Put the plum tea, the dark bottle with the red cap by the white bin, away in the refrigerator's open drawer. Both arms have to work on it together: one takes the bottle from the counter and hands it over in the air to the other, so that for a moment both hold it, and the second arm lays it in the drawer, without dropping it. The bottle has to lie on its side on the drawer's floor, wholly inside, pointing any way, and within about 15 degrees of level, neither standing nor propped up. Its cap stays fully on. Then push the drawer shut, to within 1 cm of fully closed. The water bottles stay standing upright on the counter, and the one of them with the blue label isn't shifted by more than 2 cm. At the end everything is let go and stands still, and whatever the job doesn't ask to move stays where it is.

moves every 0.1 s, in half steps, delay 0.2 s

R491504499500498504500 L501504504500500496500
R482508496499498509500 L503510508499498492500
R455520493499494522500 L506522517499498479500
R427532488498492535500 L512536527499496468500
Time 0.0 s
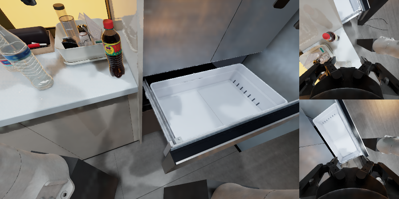C554 R567526325500600504488504401085e553444204 L443528338500600499487499401085e428444222

R395548481496486548500 L519556540496496455500
R376560475496484559500 L524574549494494444500
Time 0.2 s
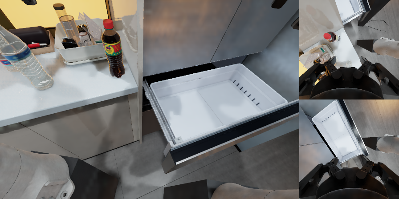C554 R563526325493600504489503401085e554444204 L443529340505600500488500401085e428443222

R361568475494482566500 L527586556492494437500
R356574474496480570500 L529592562493494434500
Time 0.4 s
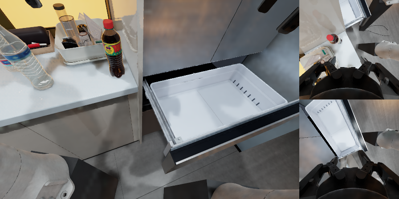C554 R555529323480598503492501400085e557444204 L444532342519598500490502401085e426442226

R355576477494480570500 L529594566493494434500
R355578477494482570500 L527592567493494434500
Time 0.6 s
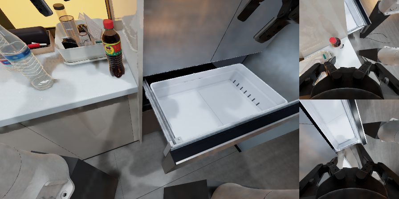C554 R544533321463593501497499400085e561444205 L446537346536593499492502400085e424440233

R356578479493482569500 L524586570494494438500
R358578480493482567500 L519582574494494443500
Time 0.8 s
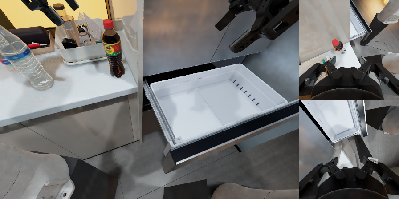C554 R532538319446584498502499400085e566443208 L449543349553585499495502400085e422438242

R363578480492482565500 L517574568495496451500
R370578482491482563500 L514566561495498457500
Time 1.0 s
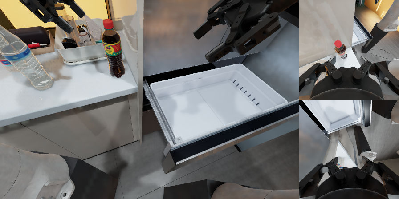C554 R521542317431572494508499400085e570441215 L450549353567574501499503400085e422437254

R389574488492484554500 L510552550495500470500
R403568491493486545500 L508540540496500478500
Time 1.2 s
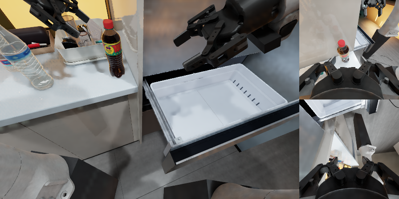C554 R510546315420559490512500401085e571438226 L451553357576565501501501400085e424437265

R430552500495490534500 L507524530499502485500
R448536510496492525500 L507512519501502491500
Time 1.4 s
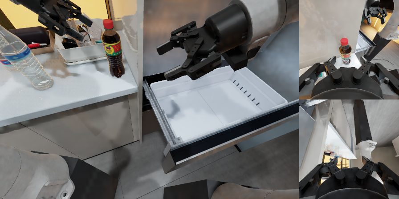C554 R502551312413547486516500401085e569436237 L451557360579561501501500400085e427437274

R471522515497496516500 L505504513502502495500
R484510514499500509500 L505500509
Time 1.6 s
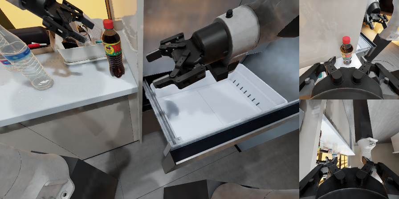C554 R498554311411541483519500402085e565436246 L452558361580559500501499400085e428438278

R492504514500502506500 L507500506
R493500509 L507500506
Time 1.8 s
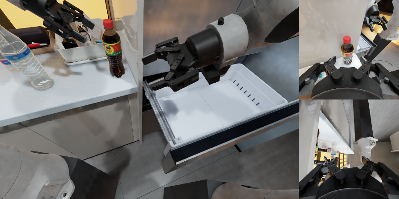C554 R496555312410540481520499402085e562436250 L451558361580560500500499400085e428438278

R492500507 L506500504
R491500505 L506500504
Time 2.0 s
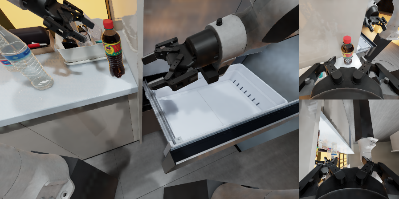C554 R497555313410540482520499402085e562436251 L451558361580560500500499400085e428438278

R493500505 L506502504
R493500505 L506502504
R493500505 L506502504
R493500505 L506502504
R493500505 L506502504
R493502505 L506502504
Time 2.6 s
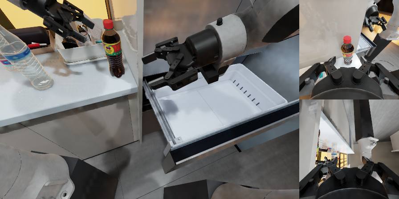C554 R496555313410539482519500402085e562436251 L451558361581559500500500400085e428438278

R494506502 L504506505
R496508501 L503506503
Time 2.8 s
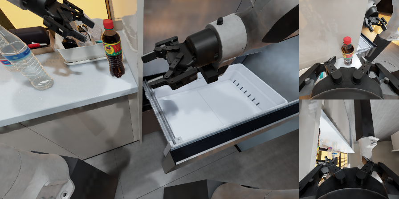C554 R496554313409538483519501402085e562436251 L452557362581558501500500400085e428438278

R498506501 L501506504
R499506503 L501506504
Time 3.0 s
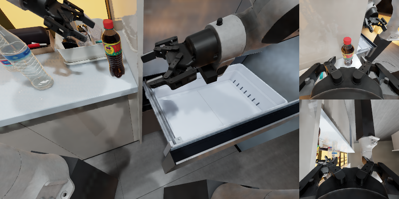C554 R496555313409538483519501402085e562436251 L452557362582558501500501400085e428438279

R499504503 L501504502
R499504503 L501504502
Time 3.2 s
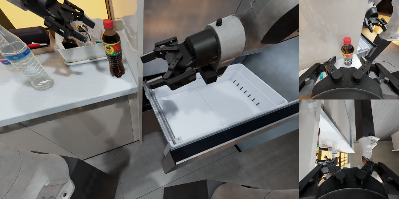C554 R496555313409538483519501402085e562436251 L452558362582558500500500400085e429438279

R499506503 L501504502
R499506503 L501504502
R499506503 L501504502
R498506501 L501504502
R498504501 L501504502
R498504501
hold
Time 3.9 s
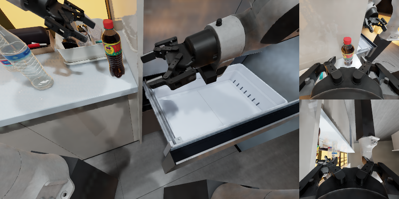C554 R496555313409538483519500402085e562436252 L452558362582558500500500400085e429439279

hold
hold
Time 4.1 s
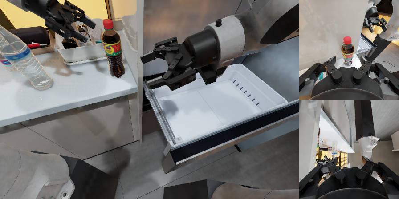C554 R496555313409538483519500402085e562436252 L452558362582558500500500400085e429439280

hold
hold
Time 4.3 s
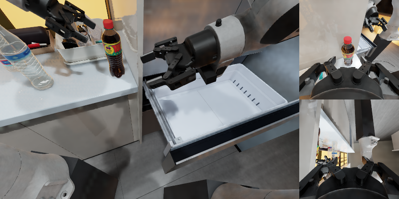C554 R496555313409537483519500402085e561436252 L452558362581558500500500400085e429439280

hold
hold
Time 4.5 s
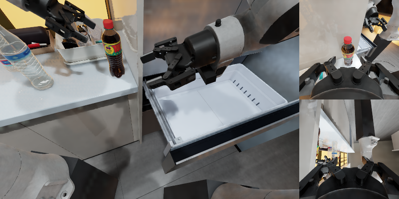C554 R495555313409538482519500402085e561436252 L452558362581558500500500400085e429439280

hold
hold
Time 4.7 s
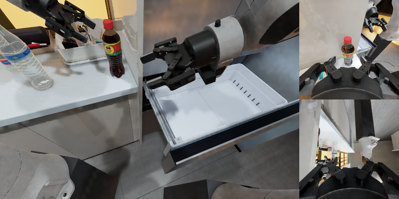C554 R495555313409538482519500402085e561436252 L452558362582558500500500400085e429439280

hold
L506504500
L513508500
L530520502
L547536500
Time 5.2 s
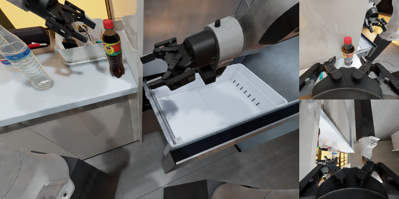C554 R495555313409538482519500402085e561436252 L453558362582558500500500400085e429439280

L563552498
L573566496
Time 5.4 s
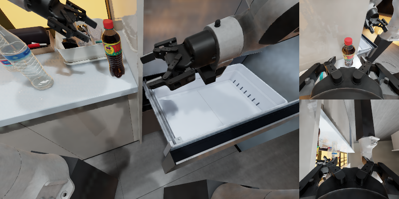C554 R495555313409538482519500402085e561436252 L455558363583556501500501400085e430439281

L571570495
L566568495498500505500
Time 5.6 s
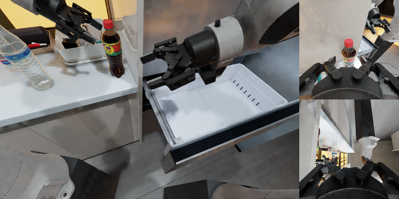C554 R495555313409538482519500402085e561436252 L461561363583555501500501400085e432440283

L547554495498500505500
L531542497500498506500
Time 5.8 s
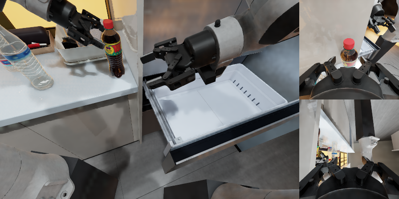C554 R495555313409538482519500402085e561436252 L467566363583555500500500400085e435441287

L513526500500498506500
L503516501502498506500
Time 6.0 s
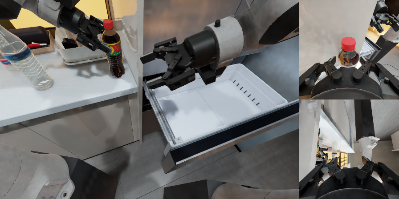C554 R495555313409538482519500402085e561436252 L470569363583556499499499400085e437442289

L498508501
L498508501
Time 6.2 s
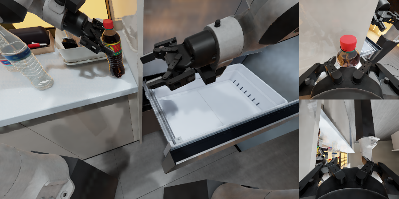C554 R495555313409538482519500402085e561436252 L471570363583556499499499400085e437442290

L498508501
L498508501
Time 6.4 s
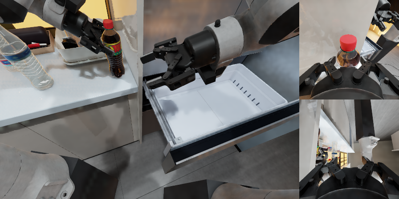C554 R495555313409538482519500402085e561436252 L471570363583556499499500400085e437442290

L498508501
L498508501
L499506498
L501504497
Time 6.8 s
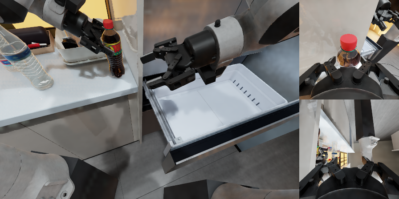C554 R495555313409538482519500402085e561436252 L471571363582557500500500400085e438442290

L500502496
L498500494
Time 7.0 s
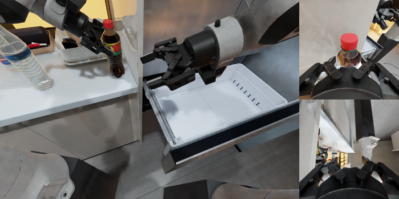C554 R495555313409538482519500402085e561436252 L471571363582558500500501400085e438442290

L498500494
L498500494
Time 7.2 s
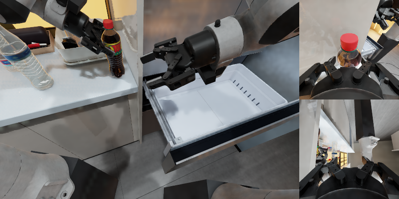C554 R495555313409538482519500402085e561436252 L471571363582558500500501400085e438442290

L498500494
L498500494
L499498496
L499498496
L499496498
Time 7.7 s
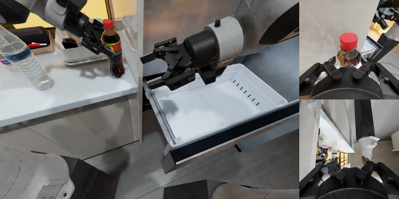C554 R495555313409538482519500402085e561436252 L471571363582558500500500400085e438442290

L497496499
L498496501
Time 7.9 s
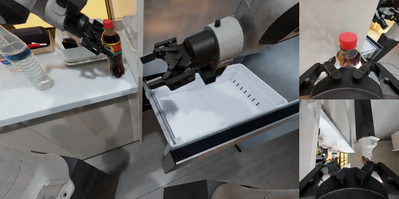C554 R495555313409538482519500402085e561436252 L471572363582558500500500400085e438442290

L498494501
L500494500
L500494500
L500494500
L500494500
L498494501
L498494501500500500460
L500494500500500500460
L500494500500500500460
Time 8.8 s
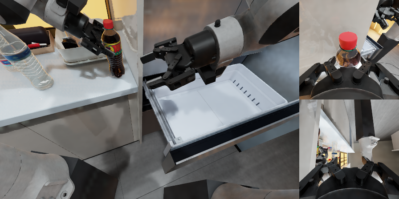C554 R495555313409538482519500402085e561436252 L471572363582558500500500400084e438442290

L500494500500500500460
L500494500500500500460
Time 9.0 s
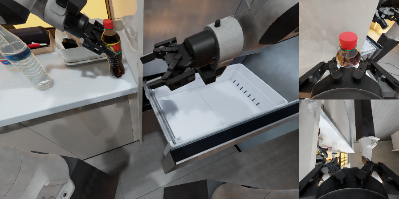C554 R495555313409538482519500402085e561436252 L471572363582558500500500400061e438442290

L500492500500500500460
L500474500500500500460
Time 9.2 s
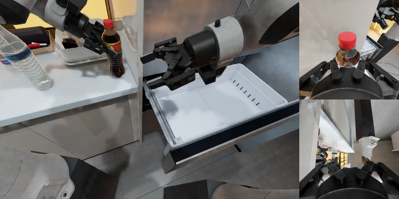C554 R495555313409538482519500402085e561436252 L471572363582558500500500400061e438442290

L500454500
L500416494
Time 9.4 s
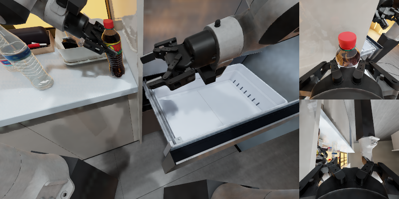C554 R495555313409538482519500402085e561436252 L471572363582558500500500400061e438442290

L501380485499502496490
L499358451500506494490
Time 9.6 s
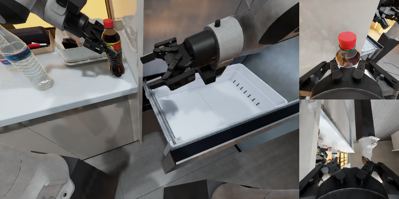C554 R495555313409538482519500402085e561436252 L471570363581559501501501400061e437441288

L496350419502510489490
L493364371505516483490
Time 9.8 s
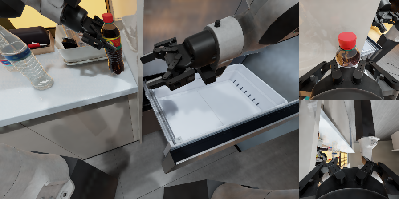C554 R495555313409538482519500402085e561436252 L471563363581559500499501400061e434439282

L494380334506522476490
L509410311508530469490
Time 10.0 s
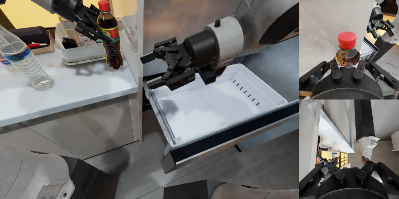C554 R495555313409538482519500402085e561436252 L470555357582557498496503400061e429437271

L524434306509536467490
L545464311513544461490
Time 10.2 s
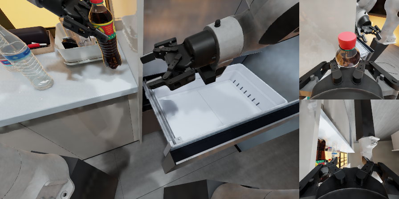C554 R495555313409538482519500402085e561436252 L470548345585553494490505401061e424436260

L560488320516550458490
L567494352514548463490
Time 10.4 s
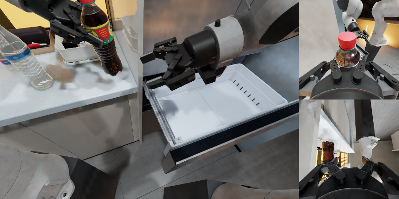C554 R495555313409537482519500402085e561436252 L473546331588546488482509402061e420437251

L571494380512544468490
L576476429507532478490
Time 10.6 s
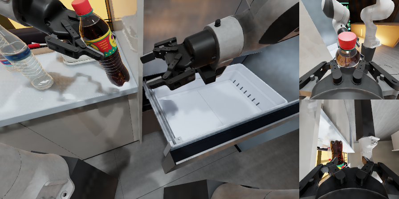C554 R495555313409537482519500402085e561436252 L478547319590538480472516405061e419437248

L583460470502522482490
L585450499500512487490
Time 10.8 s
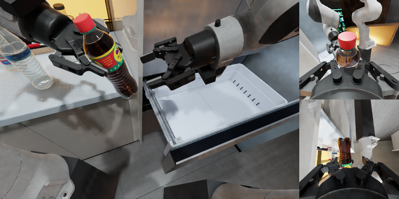C554 R495555313409537482519500402085e561436252 L483548311590534472464520409061e418437249

L584446509500508489490
L567452514500506494490
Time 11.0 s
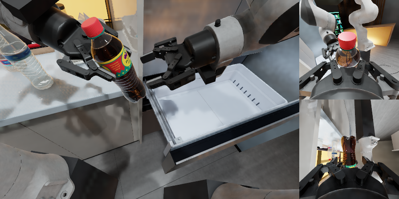C554 R495555313409537482519500402085e561436252 L489547310590532470462521410061e418437250

L552458513499504496490
L532464512
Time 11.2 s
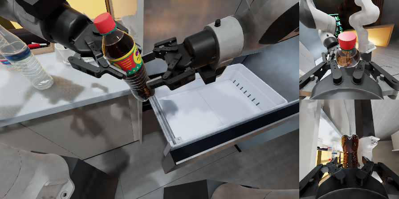C554 R495555313409537482519500402085e561436252 L494545310590531469461523411061e419437250

L521468509
L516470509496500495490
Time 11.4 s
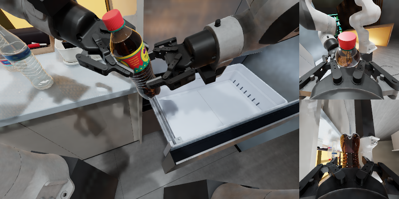C554 R495555313409537482519500402085e561436252 L496544311590531468460524411061e419437251

L515470507494500496490
L515470507494500496490
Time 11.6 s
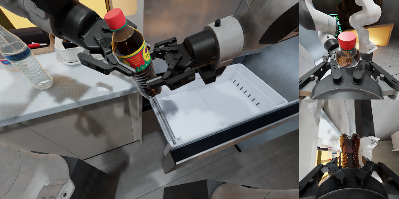C554 R495555313409537482519500402085e561436252 L496544311590532469461524411061e419437251

L515470505494500496490
L515470505494500496490
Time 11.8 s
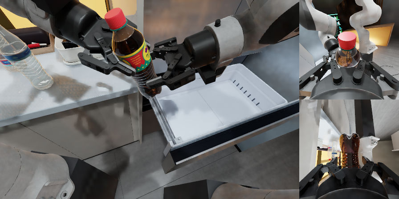C554 R495555313409537482519500402085e561436252 L496544311590531469461524411061e419437251

L515470505494502496490
R497502499500500500460 L515470505496502495490
R495504498500500500460 L515470505496502495490
R493504498500500500460 L515470505496502495490
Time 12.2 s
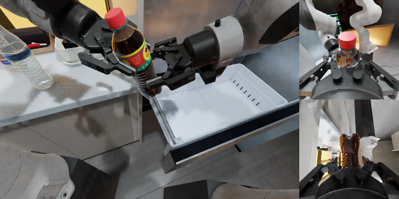C554 R495555313409537482519500402084e561436252 L496544311590531469461524411061e419437251

R490506497500500500460 L515470505496502495490
R491504499500498500460 L514470503494502496490
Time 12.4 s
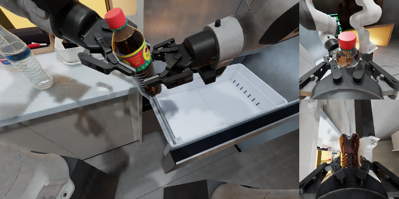C554 R495555313409537483519500402057e561436252 L496544311590532469461524411061e419437251

R491504499500498500460 L514470503494502496490
R491504499500498500460 L514470503494502496490
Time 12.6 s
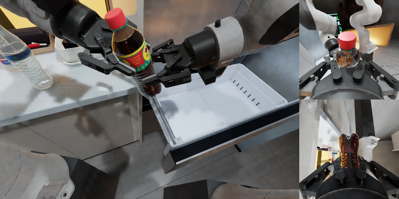C554 R495555313409537483519500402056e561436252 L496544311590532469461524411061e419437251

R491504499 L514470503494502496490
R491504499 L514470503494502496490
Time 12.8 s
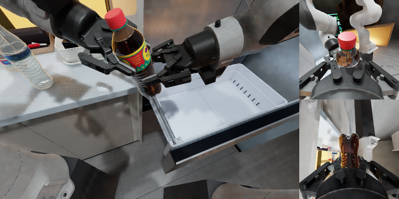C554 R495555313409537483519500402056e561436252 L496544311590532469461524411061e419437251

R491504499 L514470503494502496490
R491504499 L514470503494502496490
R490504497 L514470503494502496490
R490504497 L514470503496502495490
R490504497 L514470503496502495490
R491504499 L514470503496502495524
R491504499 L514470503496502495524
R491504499 L505466507496502495524
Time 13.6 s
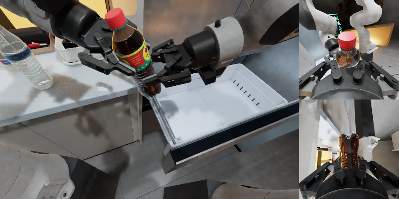C554 R495555313409537483519500402056e561436252 L496544311590532469461524411061e419437251

R491504499 L495466510494502496518
R501502504 L461470516495502498506
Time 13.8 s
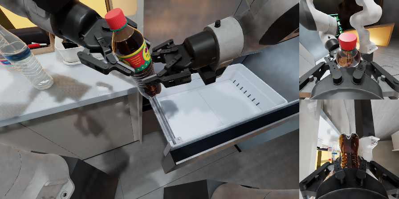C554 R495556313409538482519500402056e561436252 L497542312590530469461524411079e419437250

R514502503 L432472523
R547510506502498495490 L405468531
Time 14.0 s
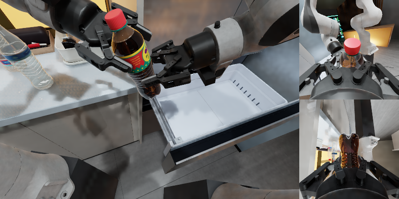C554 R495556313409537483518500402056e561436252 L497540312590529469461524411084e418437250

R578516510504496492490 L389468539
R619538522508496482490 L401476532
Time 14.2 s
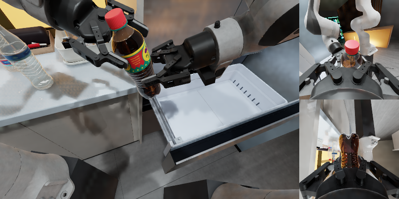C554 R496556313409538483518500402056e561436252 L492537314591528468461524411085e417437249

R644554537511496472490 L421488516498502505500
R656578553516496462490 L449502500496504508500
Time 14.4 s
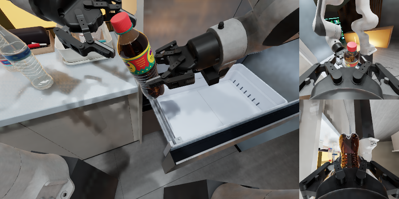C554 R502558314410541483519501402056e562436252 L485534319591527470463525411085e417438248

R658592565517494453490 L468512488496506508500
R657606572517492449490 L477514483494506507500
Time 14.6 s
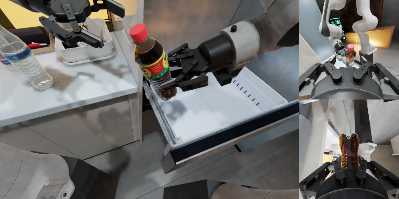C554 R512563316414549486518503402056e563436253 L482532321592527471464526410085e416438248

R655612575518490444490 L479514482494506507500
R656618577517490443490 L479514482496506506500
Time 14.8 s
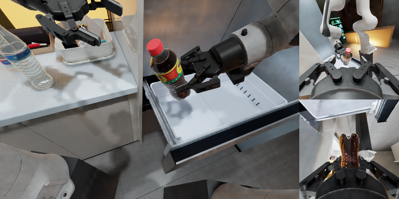C554 R523570321421561490518507402056e562437255 L481532321592527471464526410085e416438248

R660620575517490443490 L479516482496506506500
R662618575515490443490 L479516482496506506500
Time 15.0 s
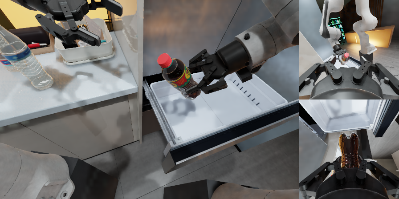C554 R534578326431572494519510402056e560438261 L482532321592527471464525410085e416438248

R664618574515490441490 L479516482496506506500
R661620577515490443490 L479516482496506506500
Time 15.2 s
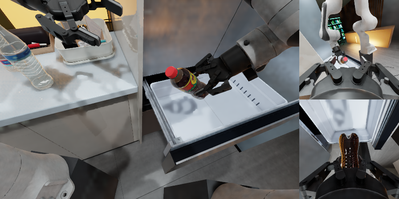C554 R544586331442582497521512403056e558440267 L482532321592527471464525410085e416438248

R655624579517492443490 L479516482496506506500
R639636577515492450490 L480512486496504506500
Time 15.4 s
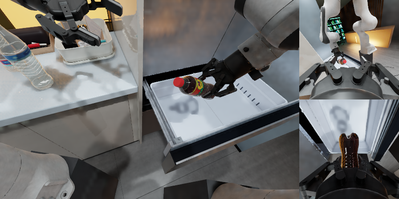C554 R556594335456590500525512404056e555443275 L481533320591528470463525411085e416438248

R629648572514494452490 L485508493
R613666563511494460490 L492506496e510498505
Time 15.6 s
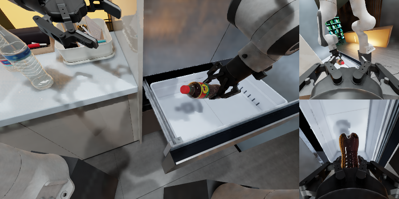C554 R566602340469595505527514405056e552448283 L480533319590529468461524411085e416438248

R602680556510494464490 L495504498e511496507
R588682548507496472490 L497504497
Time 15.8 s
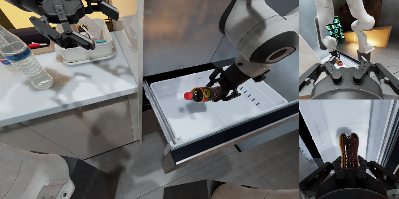C554 R574612343479597509530515406056e549455293 L479533319590529468461523411085e416438248

R581678545506496475490 L499506498
R566652542506496481490 L501508497
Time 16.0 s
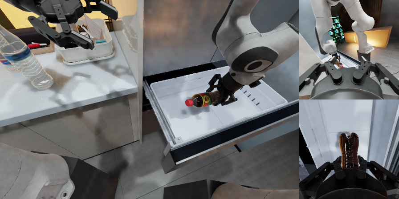C554 R579625345486599510532514406056e549465303 L479533319591529469462523411085e417438247

R555628539507496485490 L501508497
R541594536507498489490 L501508497
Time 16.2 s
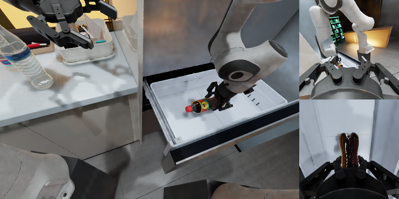C554 R583637346491599511533513406056e550476311 L479533319591529469462523411085e417438247

R531568531505498492490 L501508497
R526544529504498492490 L501508497
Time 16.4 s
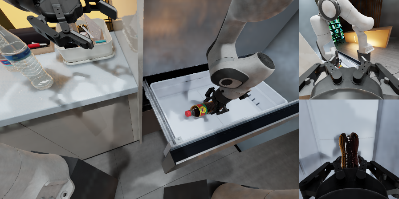C554 R585645346492599511533513407056e550484315 L479533319591529469462523411085e417438247

R522528526504498494490 L501508497
R523516521502498495490 L499508498
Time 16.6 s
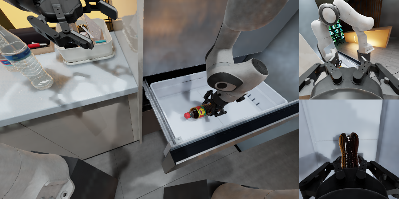C554 R585649347493599512534513407056e550488317 L479533319590529468461523411085e417438247

R521512518 L500506500
R522512513 L498506501
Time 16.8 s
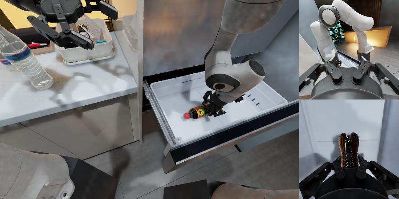C554 R585650348494599512534513407056e550489317 L479533319590529468461523411085e417438247

R521512511 L500504500
R521512511 L498504501
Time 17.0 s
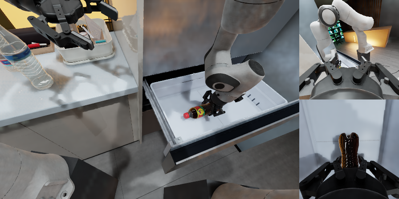C554 R585650349494599512534514407056e550490318 L479534318590530468461523411085e417438247

R521512511 L498504501
R521512511 L498504501
R521512511 L500504500
R519510510 L500504500
R515510507
R510508503
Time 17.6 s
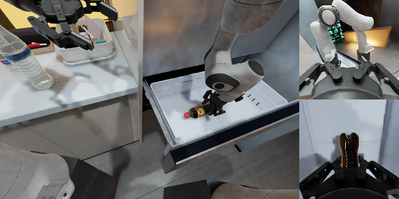C554 R587650350495599513534514407056e550490318 L479534318590530468461523411085e417438247

R504508499
R503508497
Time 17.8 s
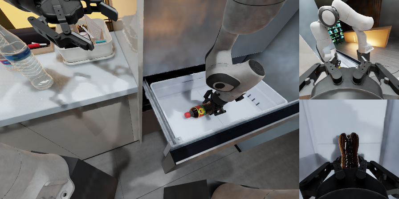C554 R587650350495599513534514407056e551490318 L479534318590530468461522411085e417438248

R503508497
R501508497
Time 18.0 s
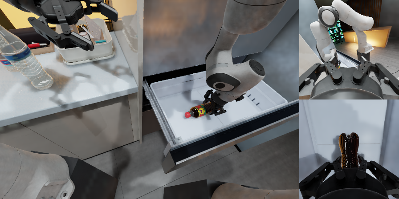C554 R588650350495599513534514407056e551491318 L479534318590530468461522411085e418438248

R501508497
R501508497
R503508497
R501508497499498498529
R503506497499498498529
R503504497499500498529
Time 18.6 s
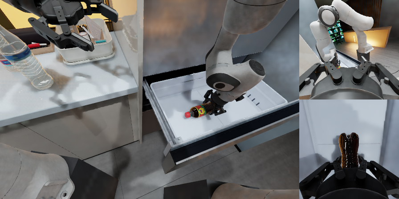C554 R588650350495599513534514407056e551491318 L479534318590530468461522411085e418438248

R502502495500500500522
R502486493500500500510
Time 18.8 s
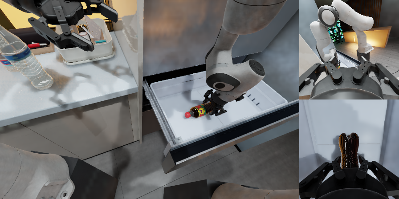C554 R588650350495599513534514407075e551491318 L479534318590530468461522411085e418438248

R501468491
R506430487
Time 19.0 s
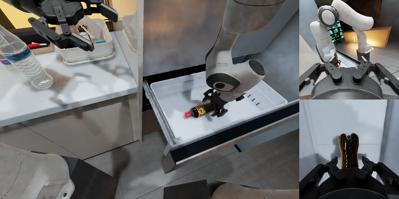C554 R588650350496599513534514407085e551491318 L479534318590530468461522411085e418438248

R507392485503500503500
R516348479507500506500
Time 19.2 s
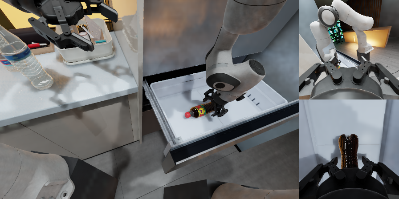C554 R589649351497599513534514407085e551489317 L479534318590530468461522411085e418438248

R520318473510500509500
R529306464513502512500
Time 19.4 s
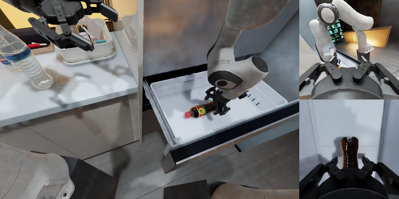C554 R591643352498599515535515408085e552484315 L479534318590530468461522411085e418438248

R531306457516502515500
R543330437520500520500
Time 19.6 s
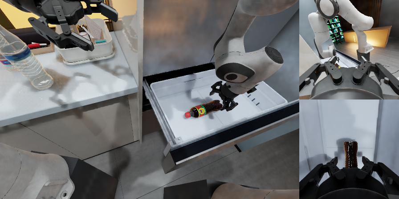C554 R596630352499598518536518408085e554474310 L479534318590530468461522411085e418438248

R550356422524500523500
R567392399528498524500
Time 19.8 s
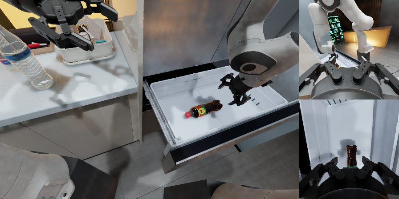C554 R601617351498597524534523409085e558464302 L479534318590530468461522411085e418438248

R581420385531496525500
R589440378532496524500
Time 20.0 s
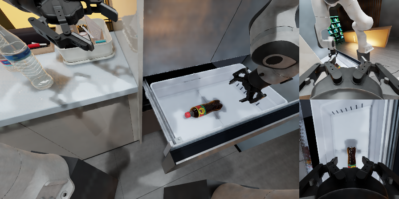C554 R608608347495595530533530411085e563456295 L479534318590530468461522411085e418438248

R592450379537498525500
R578456393534496522500
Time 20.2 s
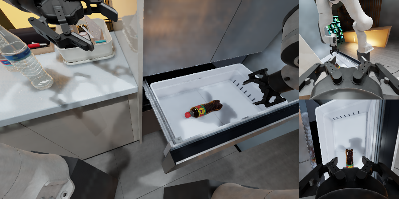C554 R618604338491592537533538414085e570452289 L479534318590530468461522411085e418438248

R562460407531496521500
R529468434523496517500
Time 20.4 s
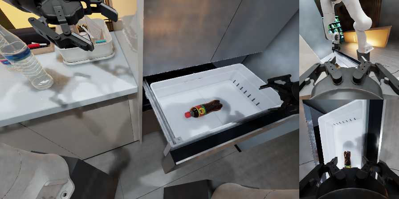C554 R629601329488588546531547417085e576450284 L479534318590530468461522411085e418438248

R504474458516494515500
R480480482509494512500
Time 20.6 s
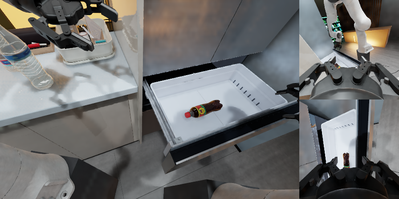C554 R636599322486584552529554421085e581450281 L479534318590530468461522411085e418438248

R467484497506494511500
R463486503503494509500
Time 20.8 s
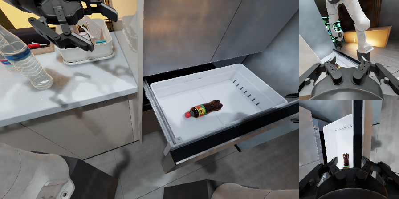C554 R638598320485583554528556422085e583450279 L479534318590530468461522411085e418438248

R465488502503494509500
R465488502503494508500
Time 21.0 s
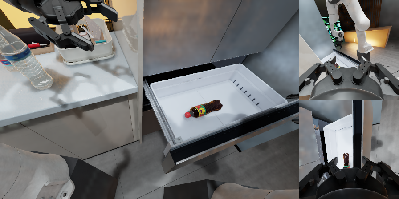C554 R638598320484583554528556422085e583450279 L479534318590530468461522411085e418438248

R467488502503494508500
R467488502503494508500
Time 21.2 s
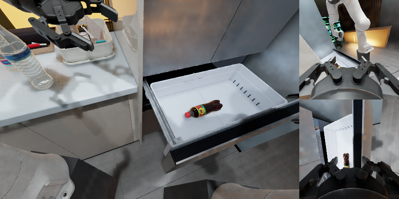C554 R638598320484582554528556423085e583450279 L479534318590530468461522411085e418438248

R467488502503494508500
R467488502503494509500
R467488502503494509500
R466488500503494508500
R468488499501494508500
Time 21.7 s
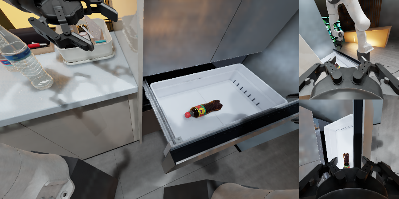C554 R638598320484582555528557423085e583450279 L479534318590530468461522411085e418438248

R468488499501496508500
R468488499501496508500
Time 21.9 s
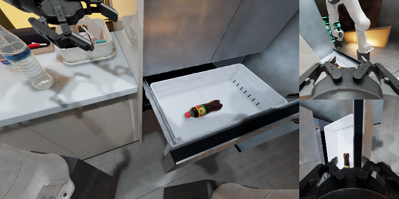C554 R638598320484582555529557423085e583450279 L479534318590530468461522411085e418438248

R468488499501496508500
R468488499501496508500
R468488499501496508500
R468488499501498508500
R471490498501498508500
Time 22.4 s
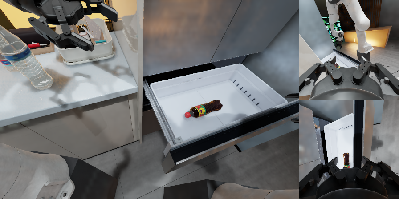C554 R637598321483582554530557423085e583450279 L479534318590530468461522411085e418438248

R479494495
R485496495
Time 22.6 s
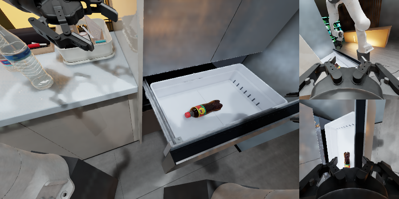C554 R635597321481582554529558424085e583449278 L479534318590530468461522411085e418438248

R489498493
R491498493
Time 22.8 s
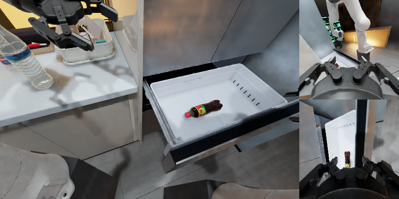C554 R635597321480582555529558424085e583449278 L479534318590530468461522411085e418438248

R491498493
R491498493
R496504482503502503460
R499508473504502505460
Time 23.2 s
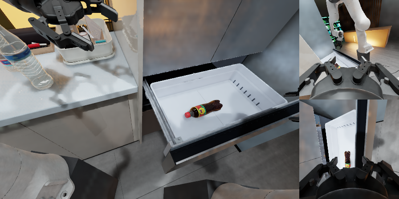C554 R634597321480582554530558424085e583449278 L479534318590530468461522411085e418438248

R512522445511502507460
R525538418517500506460
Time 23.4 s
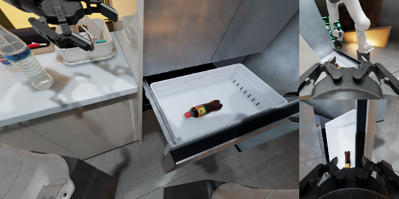C554 R634597320480581555528559424069e583449278 L479534318590530468461522411085e418438248

R537564399519500506460
R546590387519500506460
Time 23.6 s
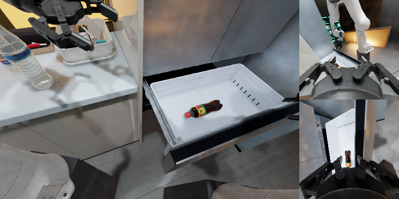C554 R634597317478578558527562427043e585449277 L479534318590530468461522411085e418438248

R540622411515500505470
R534644443510500503485
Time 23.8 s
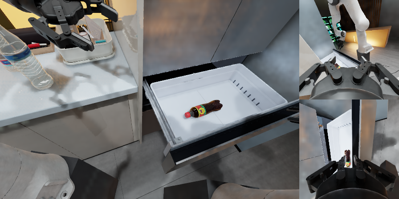C554 R636600309477574563525567431014e591452277 L479534318590530468461522411085e418438248

R523654487
R512656521
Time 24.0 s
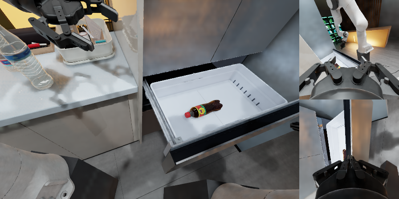C554 R638606301476571566524570433001e598458279 L479534318590530468461522411085e418438248

R501630544
R500600553
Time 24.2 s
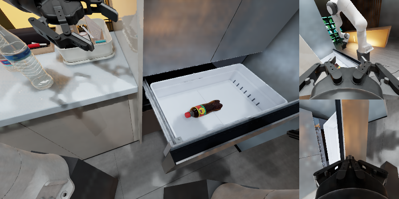C554 R638615301475571566523571433001e603465284 L479534318590530468461522411085e418438248

R502566552
R505542549502502495499
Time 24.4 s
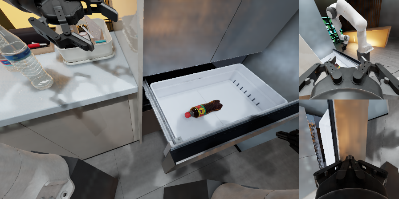C554 R636623304473571565523571433001e606471287 L479534318590530468461522411085e418438248

R502530551502504493499
R497526556500504494499
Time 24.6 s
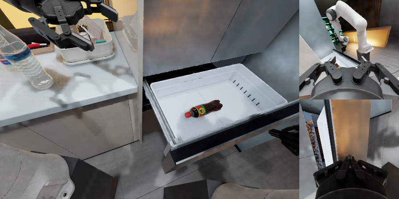C554 R635624308473570566524571434001e606473289 L479534318590530468461522411085e418438248

R487526580500504494499
R477524605
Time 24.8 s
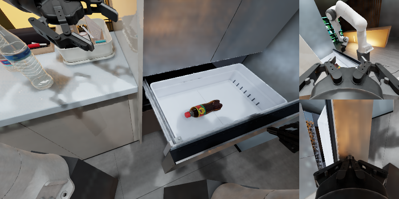C554 R635625310473570566524571434001e606473290 L479534318590530468461522411085e418438248

R464522633
R455520655
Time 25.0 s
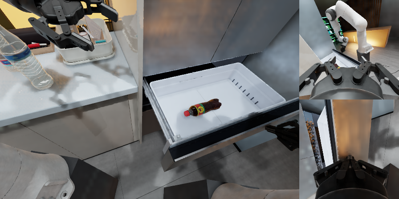C554 R634625314474570566525571434001e604473291 L479534318590530468461522411085e418438248

R448518671
R446518678
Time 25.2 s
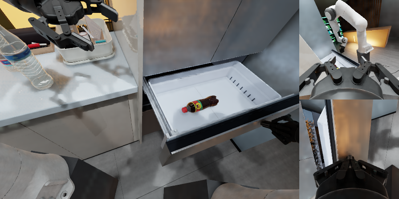C554 R631625322474571566525571434001e601473294 L479534318590530468461522411085e418438248

R445518676
R448516672
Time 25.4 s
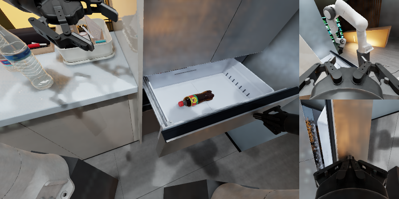C554 R627626333474571566526570434001e597473297 L479534318590530468461522411085e418438248

R449516668
R451518663503506501499
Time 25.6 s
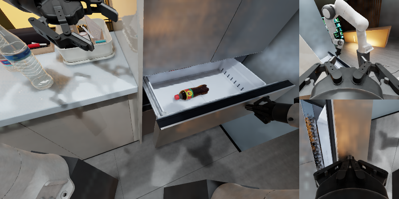C554 R623626345474572565526570433001e593473300 L479534318590530468461522411085e418438248

R451520663503506501499
R452524665503506501499
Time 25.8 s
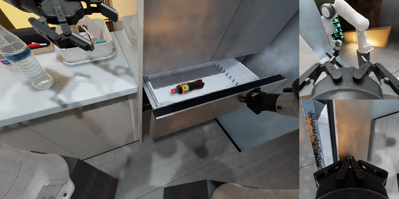C554 R619625356474572565527570433001e589473302 L479534318590530468461522411085e418438248

R453526662503506501499
R453526662504508500499
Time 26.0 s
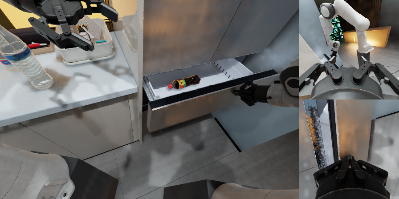C554 R615624366474572564527569433001e586475305 L479534318590530468461522411085e418438248

R457526650504508500499
R463526637504508500499
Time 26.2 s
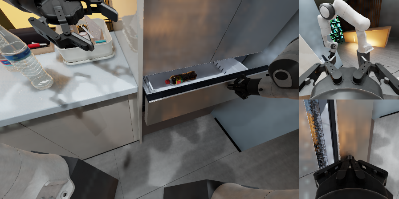C554 R611625376474572564527569433001e583477307 L479534318590530468461522411085e418438248

R471526613504508500499
R480526590504508500499
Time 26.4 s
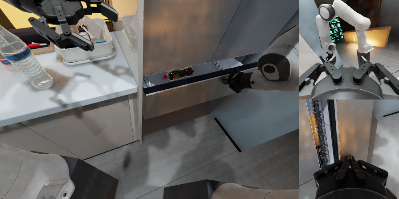C554 R608625385474572564527569433001e581479309 L479534318590530468461522411085e418438248

R489528568503508501499
R493530551503508501499
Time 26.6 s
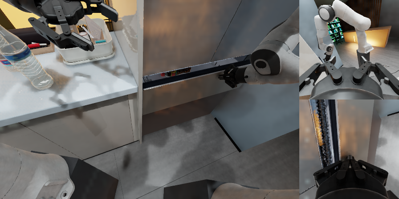C554 R605624392473571565527570434001e579481311 L479534318590530468461522411085e418438248

R497534539500508500499
R499534537500508500499
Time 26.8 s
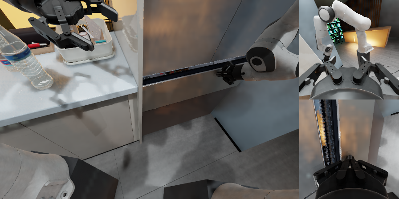C554 R604624396473571565527571435001e578482312 L479534318590530468461522411085e418438248

R497534537500508500499
R495534538500508500499
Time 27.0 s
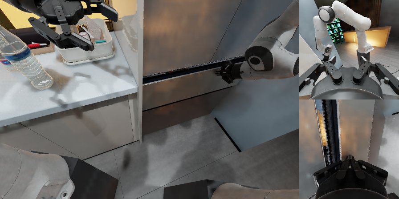C554 R604624397473571565527571435001e578483312 L479534318590530468461522411085e418438248

R495534538500508500499
R496534536500508500499
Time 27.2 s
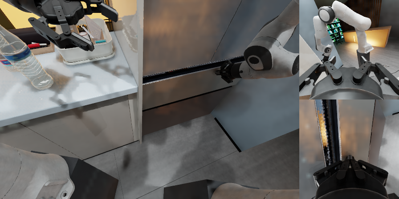C554 R604624398473571565527571434001e578483312 L479534318590530468461522411085e418438248

R502532523500508500499
R506530511500508500499
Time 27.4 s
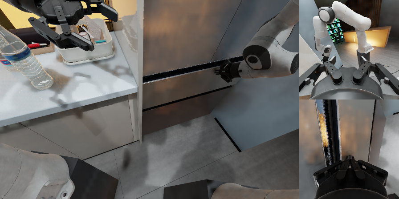C554 R603624399474571565527570434001e577484313 L479534318590530468461522411085e418438248

R513524489500508500499
R521518465500508500499
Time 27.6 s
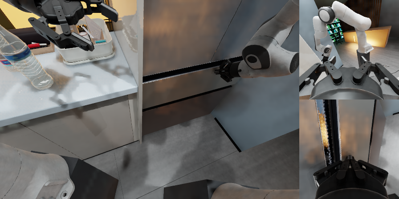C554 R603624399474571565527570434001e577484313 L479534318590530468461522411085e418438248

R530512442500508500499
R532506424501506502499
R524498432503504503499
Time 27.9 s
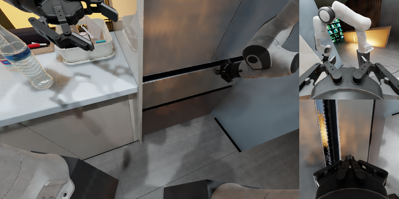C554 R605625397475572565527569433001e578483312 L479534318590529468461522411085e418438248

R515494443505504502499
R504494464
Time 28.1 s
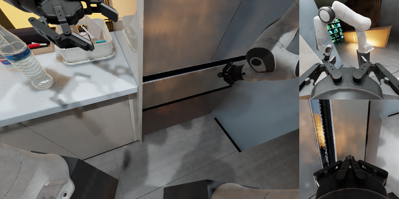C554 R608625392475572565526569433001e579482312 L479534318590529468461522411085e418438248

R496498478
R491502488
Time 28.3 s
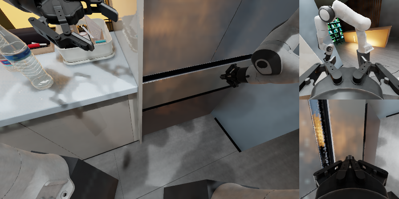C554 R610624389475572565525570433001e580481310 L479534318590529468461522411085e418438248

R492506490
R492508490
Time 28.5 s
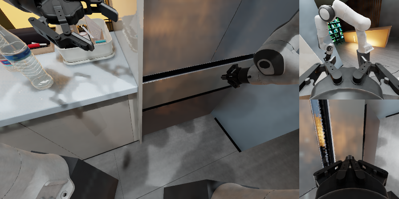C554 R610623388475572565525570433001e580480310 L479534318590529468461522411085e418438248

R495508491
R496506495
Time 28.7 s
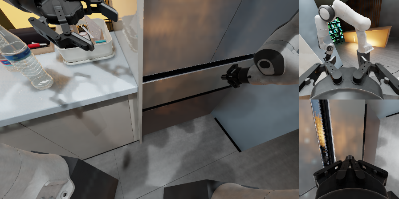C554 R609623388475572565526570433001e580480310 L479534318590529468461522411085e418438248

R497504497
R497504497
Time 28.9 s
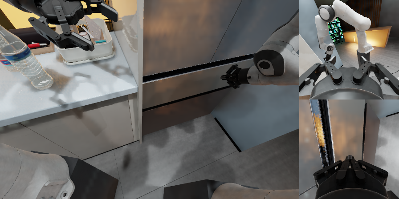C554 R609624387475571565525570433001e580480310 L479534318590529468461522411085e418438248

R497504499
hold
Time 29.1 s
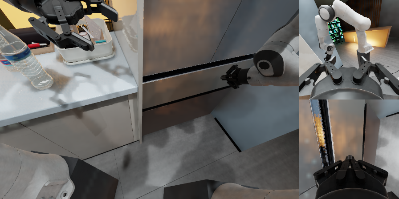C554 R609624387475571566525570433001e580480310 L479534318590529468461522411085e418438248

hold
hold
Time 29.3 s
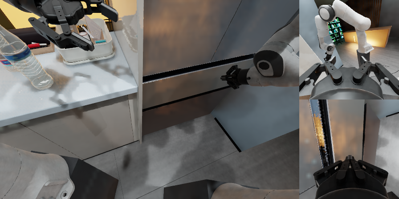C554 R609624387475571566525570433001e580480310 L479534318590529468461522411085e418438248

R500500496500502500540
R502496489500500500540
R509490473500500500540
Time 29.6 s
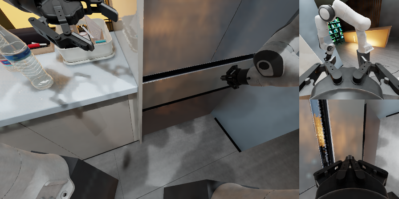C554 R609624387476571566525571434001e580480310 L479534318590529468461522411085e418438248

R515480460500500500540
R522474449500500500540
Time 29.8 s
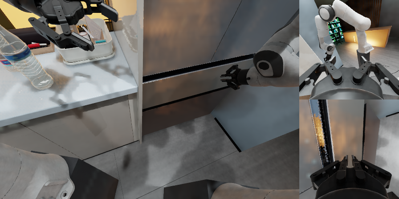C554 R609624386476571566525570433026e580479310 L479534318590529468461522411085e418438248

R523468442500500500540
R520470450501500502533
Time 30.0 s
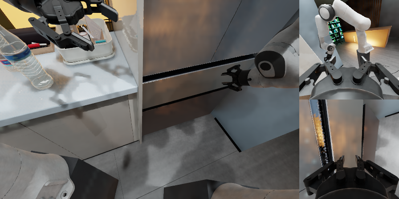C554 R610623383476571566525570433051e581478309 L479534318590529468461522411085e418438248

R513476459501498502521
R506484475501498502508
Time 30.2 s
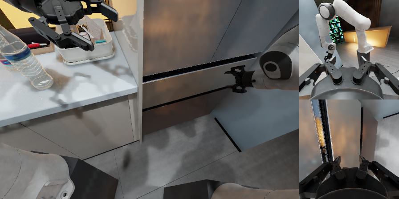C554 R612621380477571567524571433076e582476307 L479534318590529468461522411085e418438248

R501492485
R499496492
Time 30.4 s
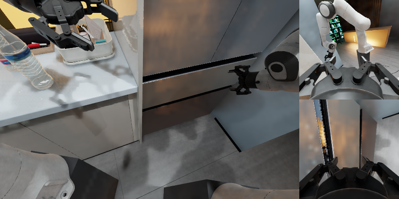C554 R613619378477570567523571434085e582474306 L479534318590529468461522411085e418438248

R500498494
R500500496
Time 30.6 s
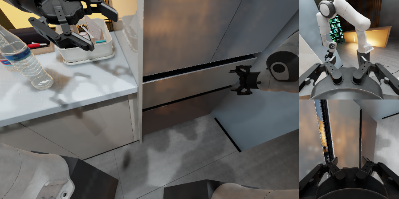C554 R613619377477570567523571434085e582473305 L479534318590529468461522411085e418438248

R500500496
R500500496
R500500494
R500500494
R500500496
R500500496
R500498496
R500498496
R500498496
R500500496
R500500496
R500500496
R500500496
R500500496
hold
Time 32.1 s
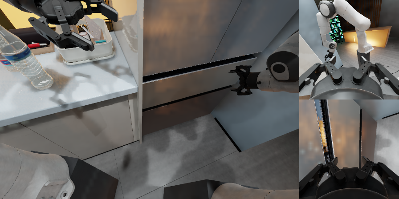C554 R612619377476570567524571434085e582473305 L479534318590529468461522411085e418438248

hold
hold
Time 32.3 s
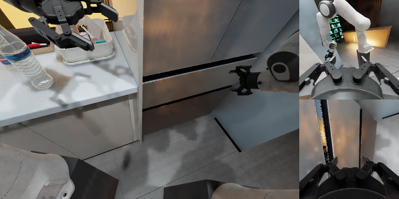C554 R613619377476570567524571434085e582473305 L479534318590529468461522411085e418438248

hold
hold
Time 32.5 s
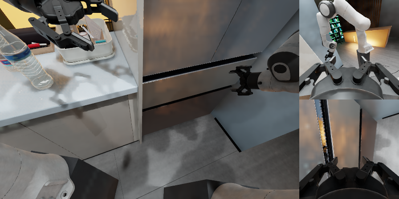C554 R613619376476570567525571434085e582473305 L479534318590529468461522411085e418438248

hold
hold
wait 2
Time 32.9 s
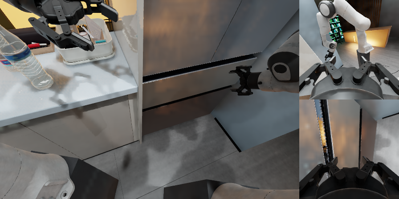C554 R613619376476570567524571434085e582473305 L479534318590529468461522411085e418438248

hold
hold
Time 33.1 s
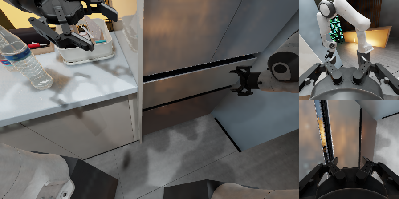C554 R613619376476570567524571434085e582473305 L479534318590529468461522411085e418438248

hold
hold
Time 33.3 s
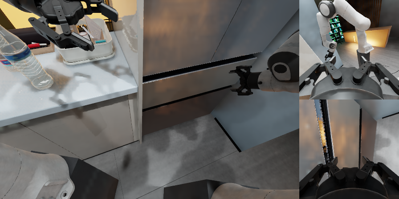C554 R613619376476570567524571434085e582473305 L479534318590529468461522411085e418438248

hold
hold
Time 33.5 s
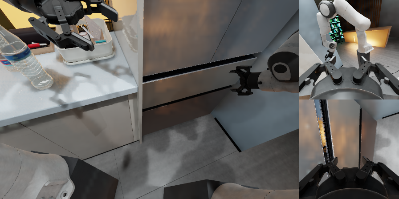C554 R613619376476570567524571434085e582473305 L479534318590529468461522411085e418438248

done
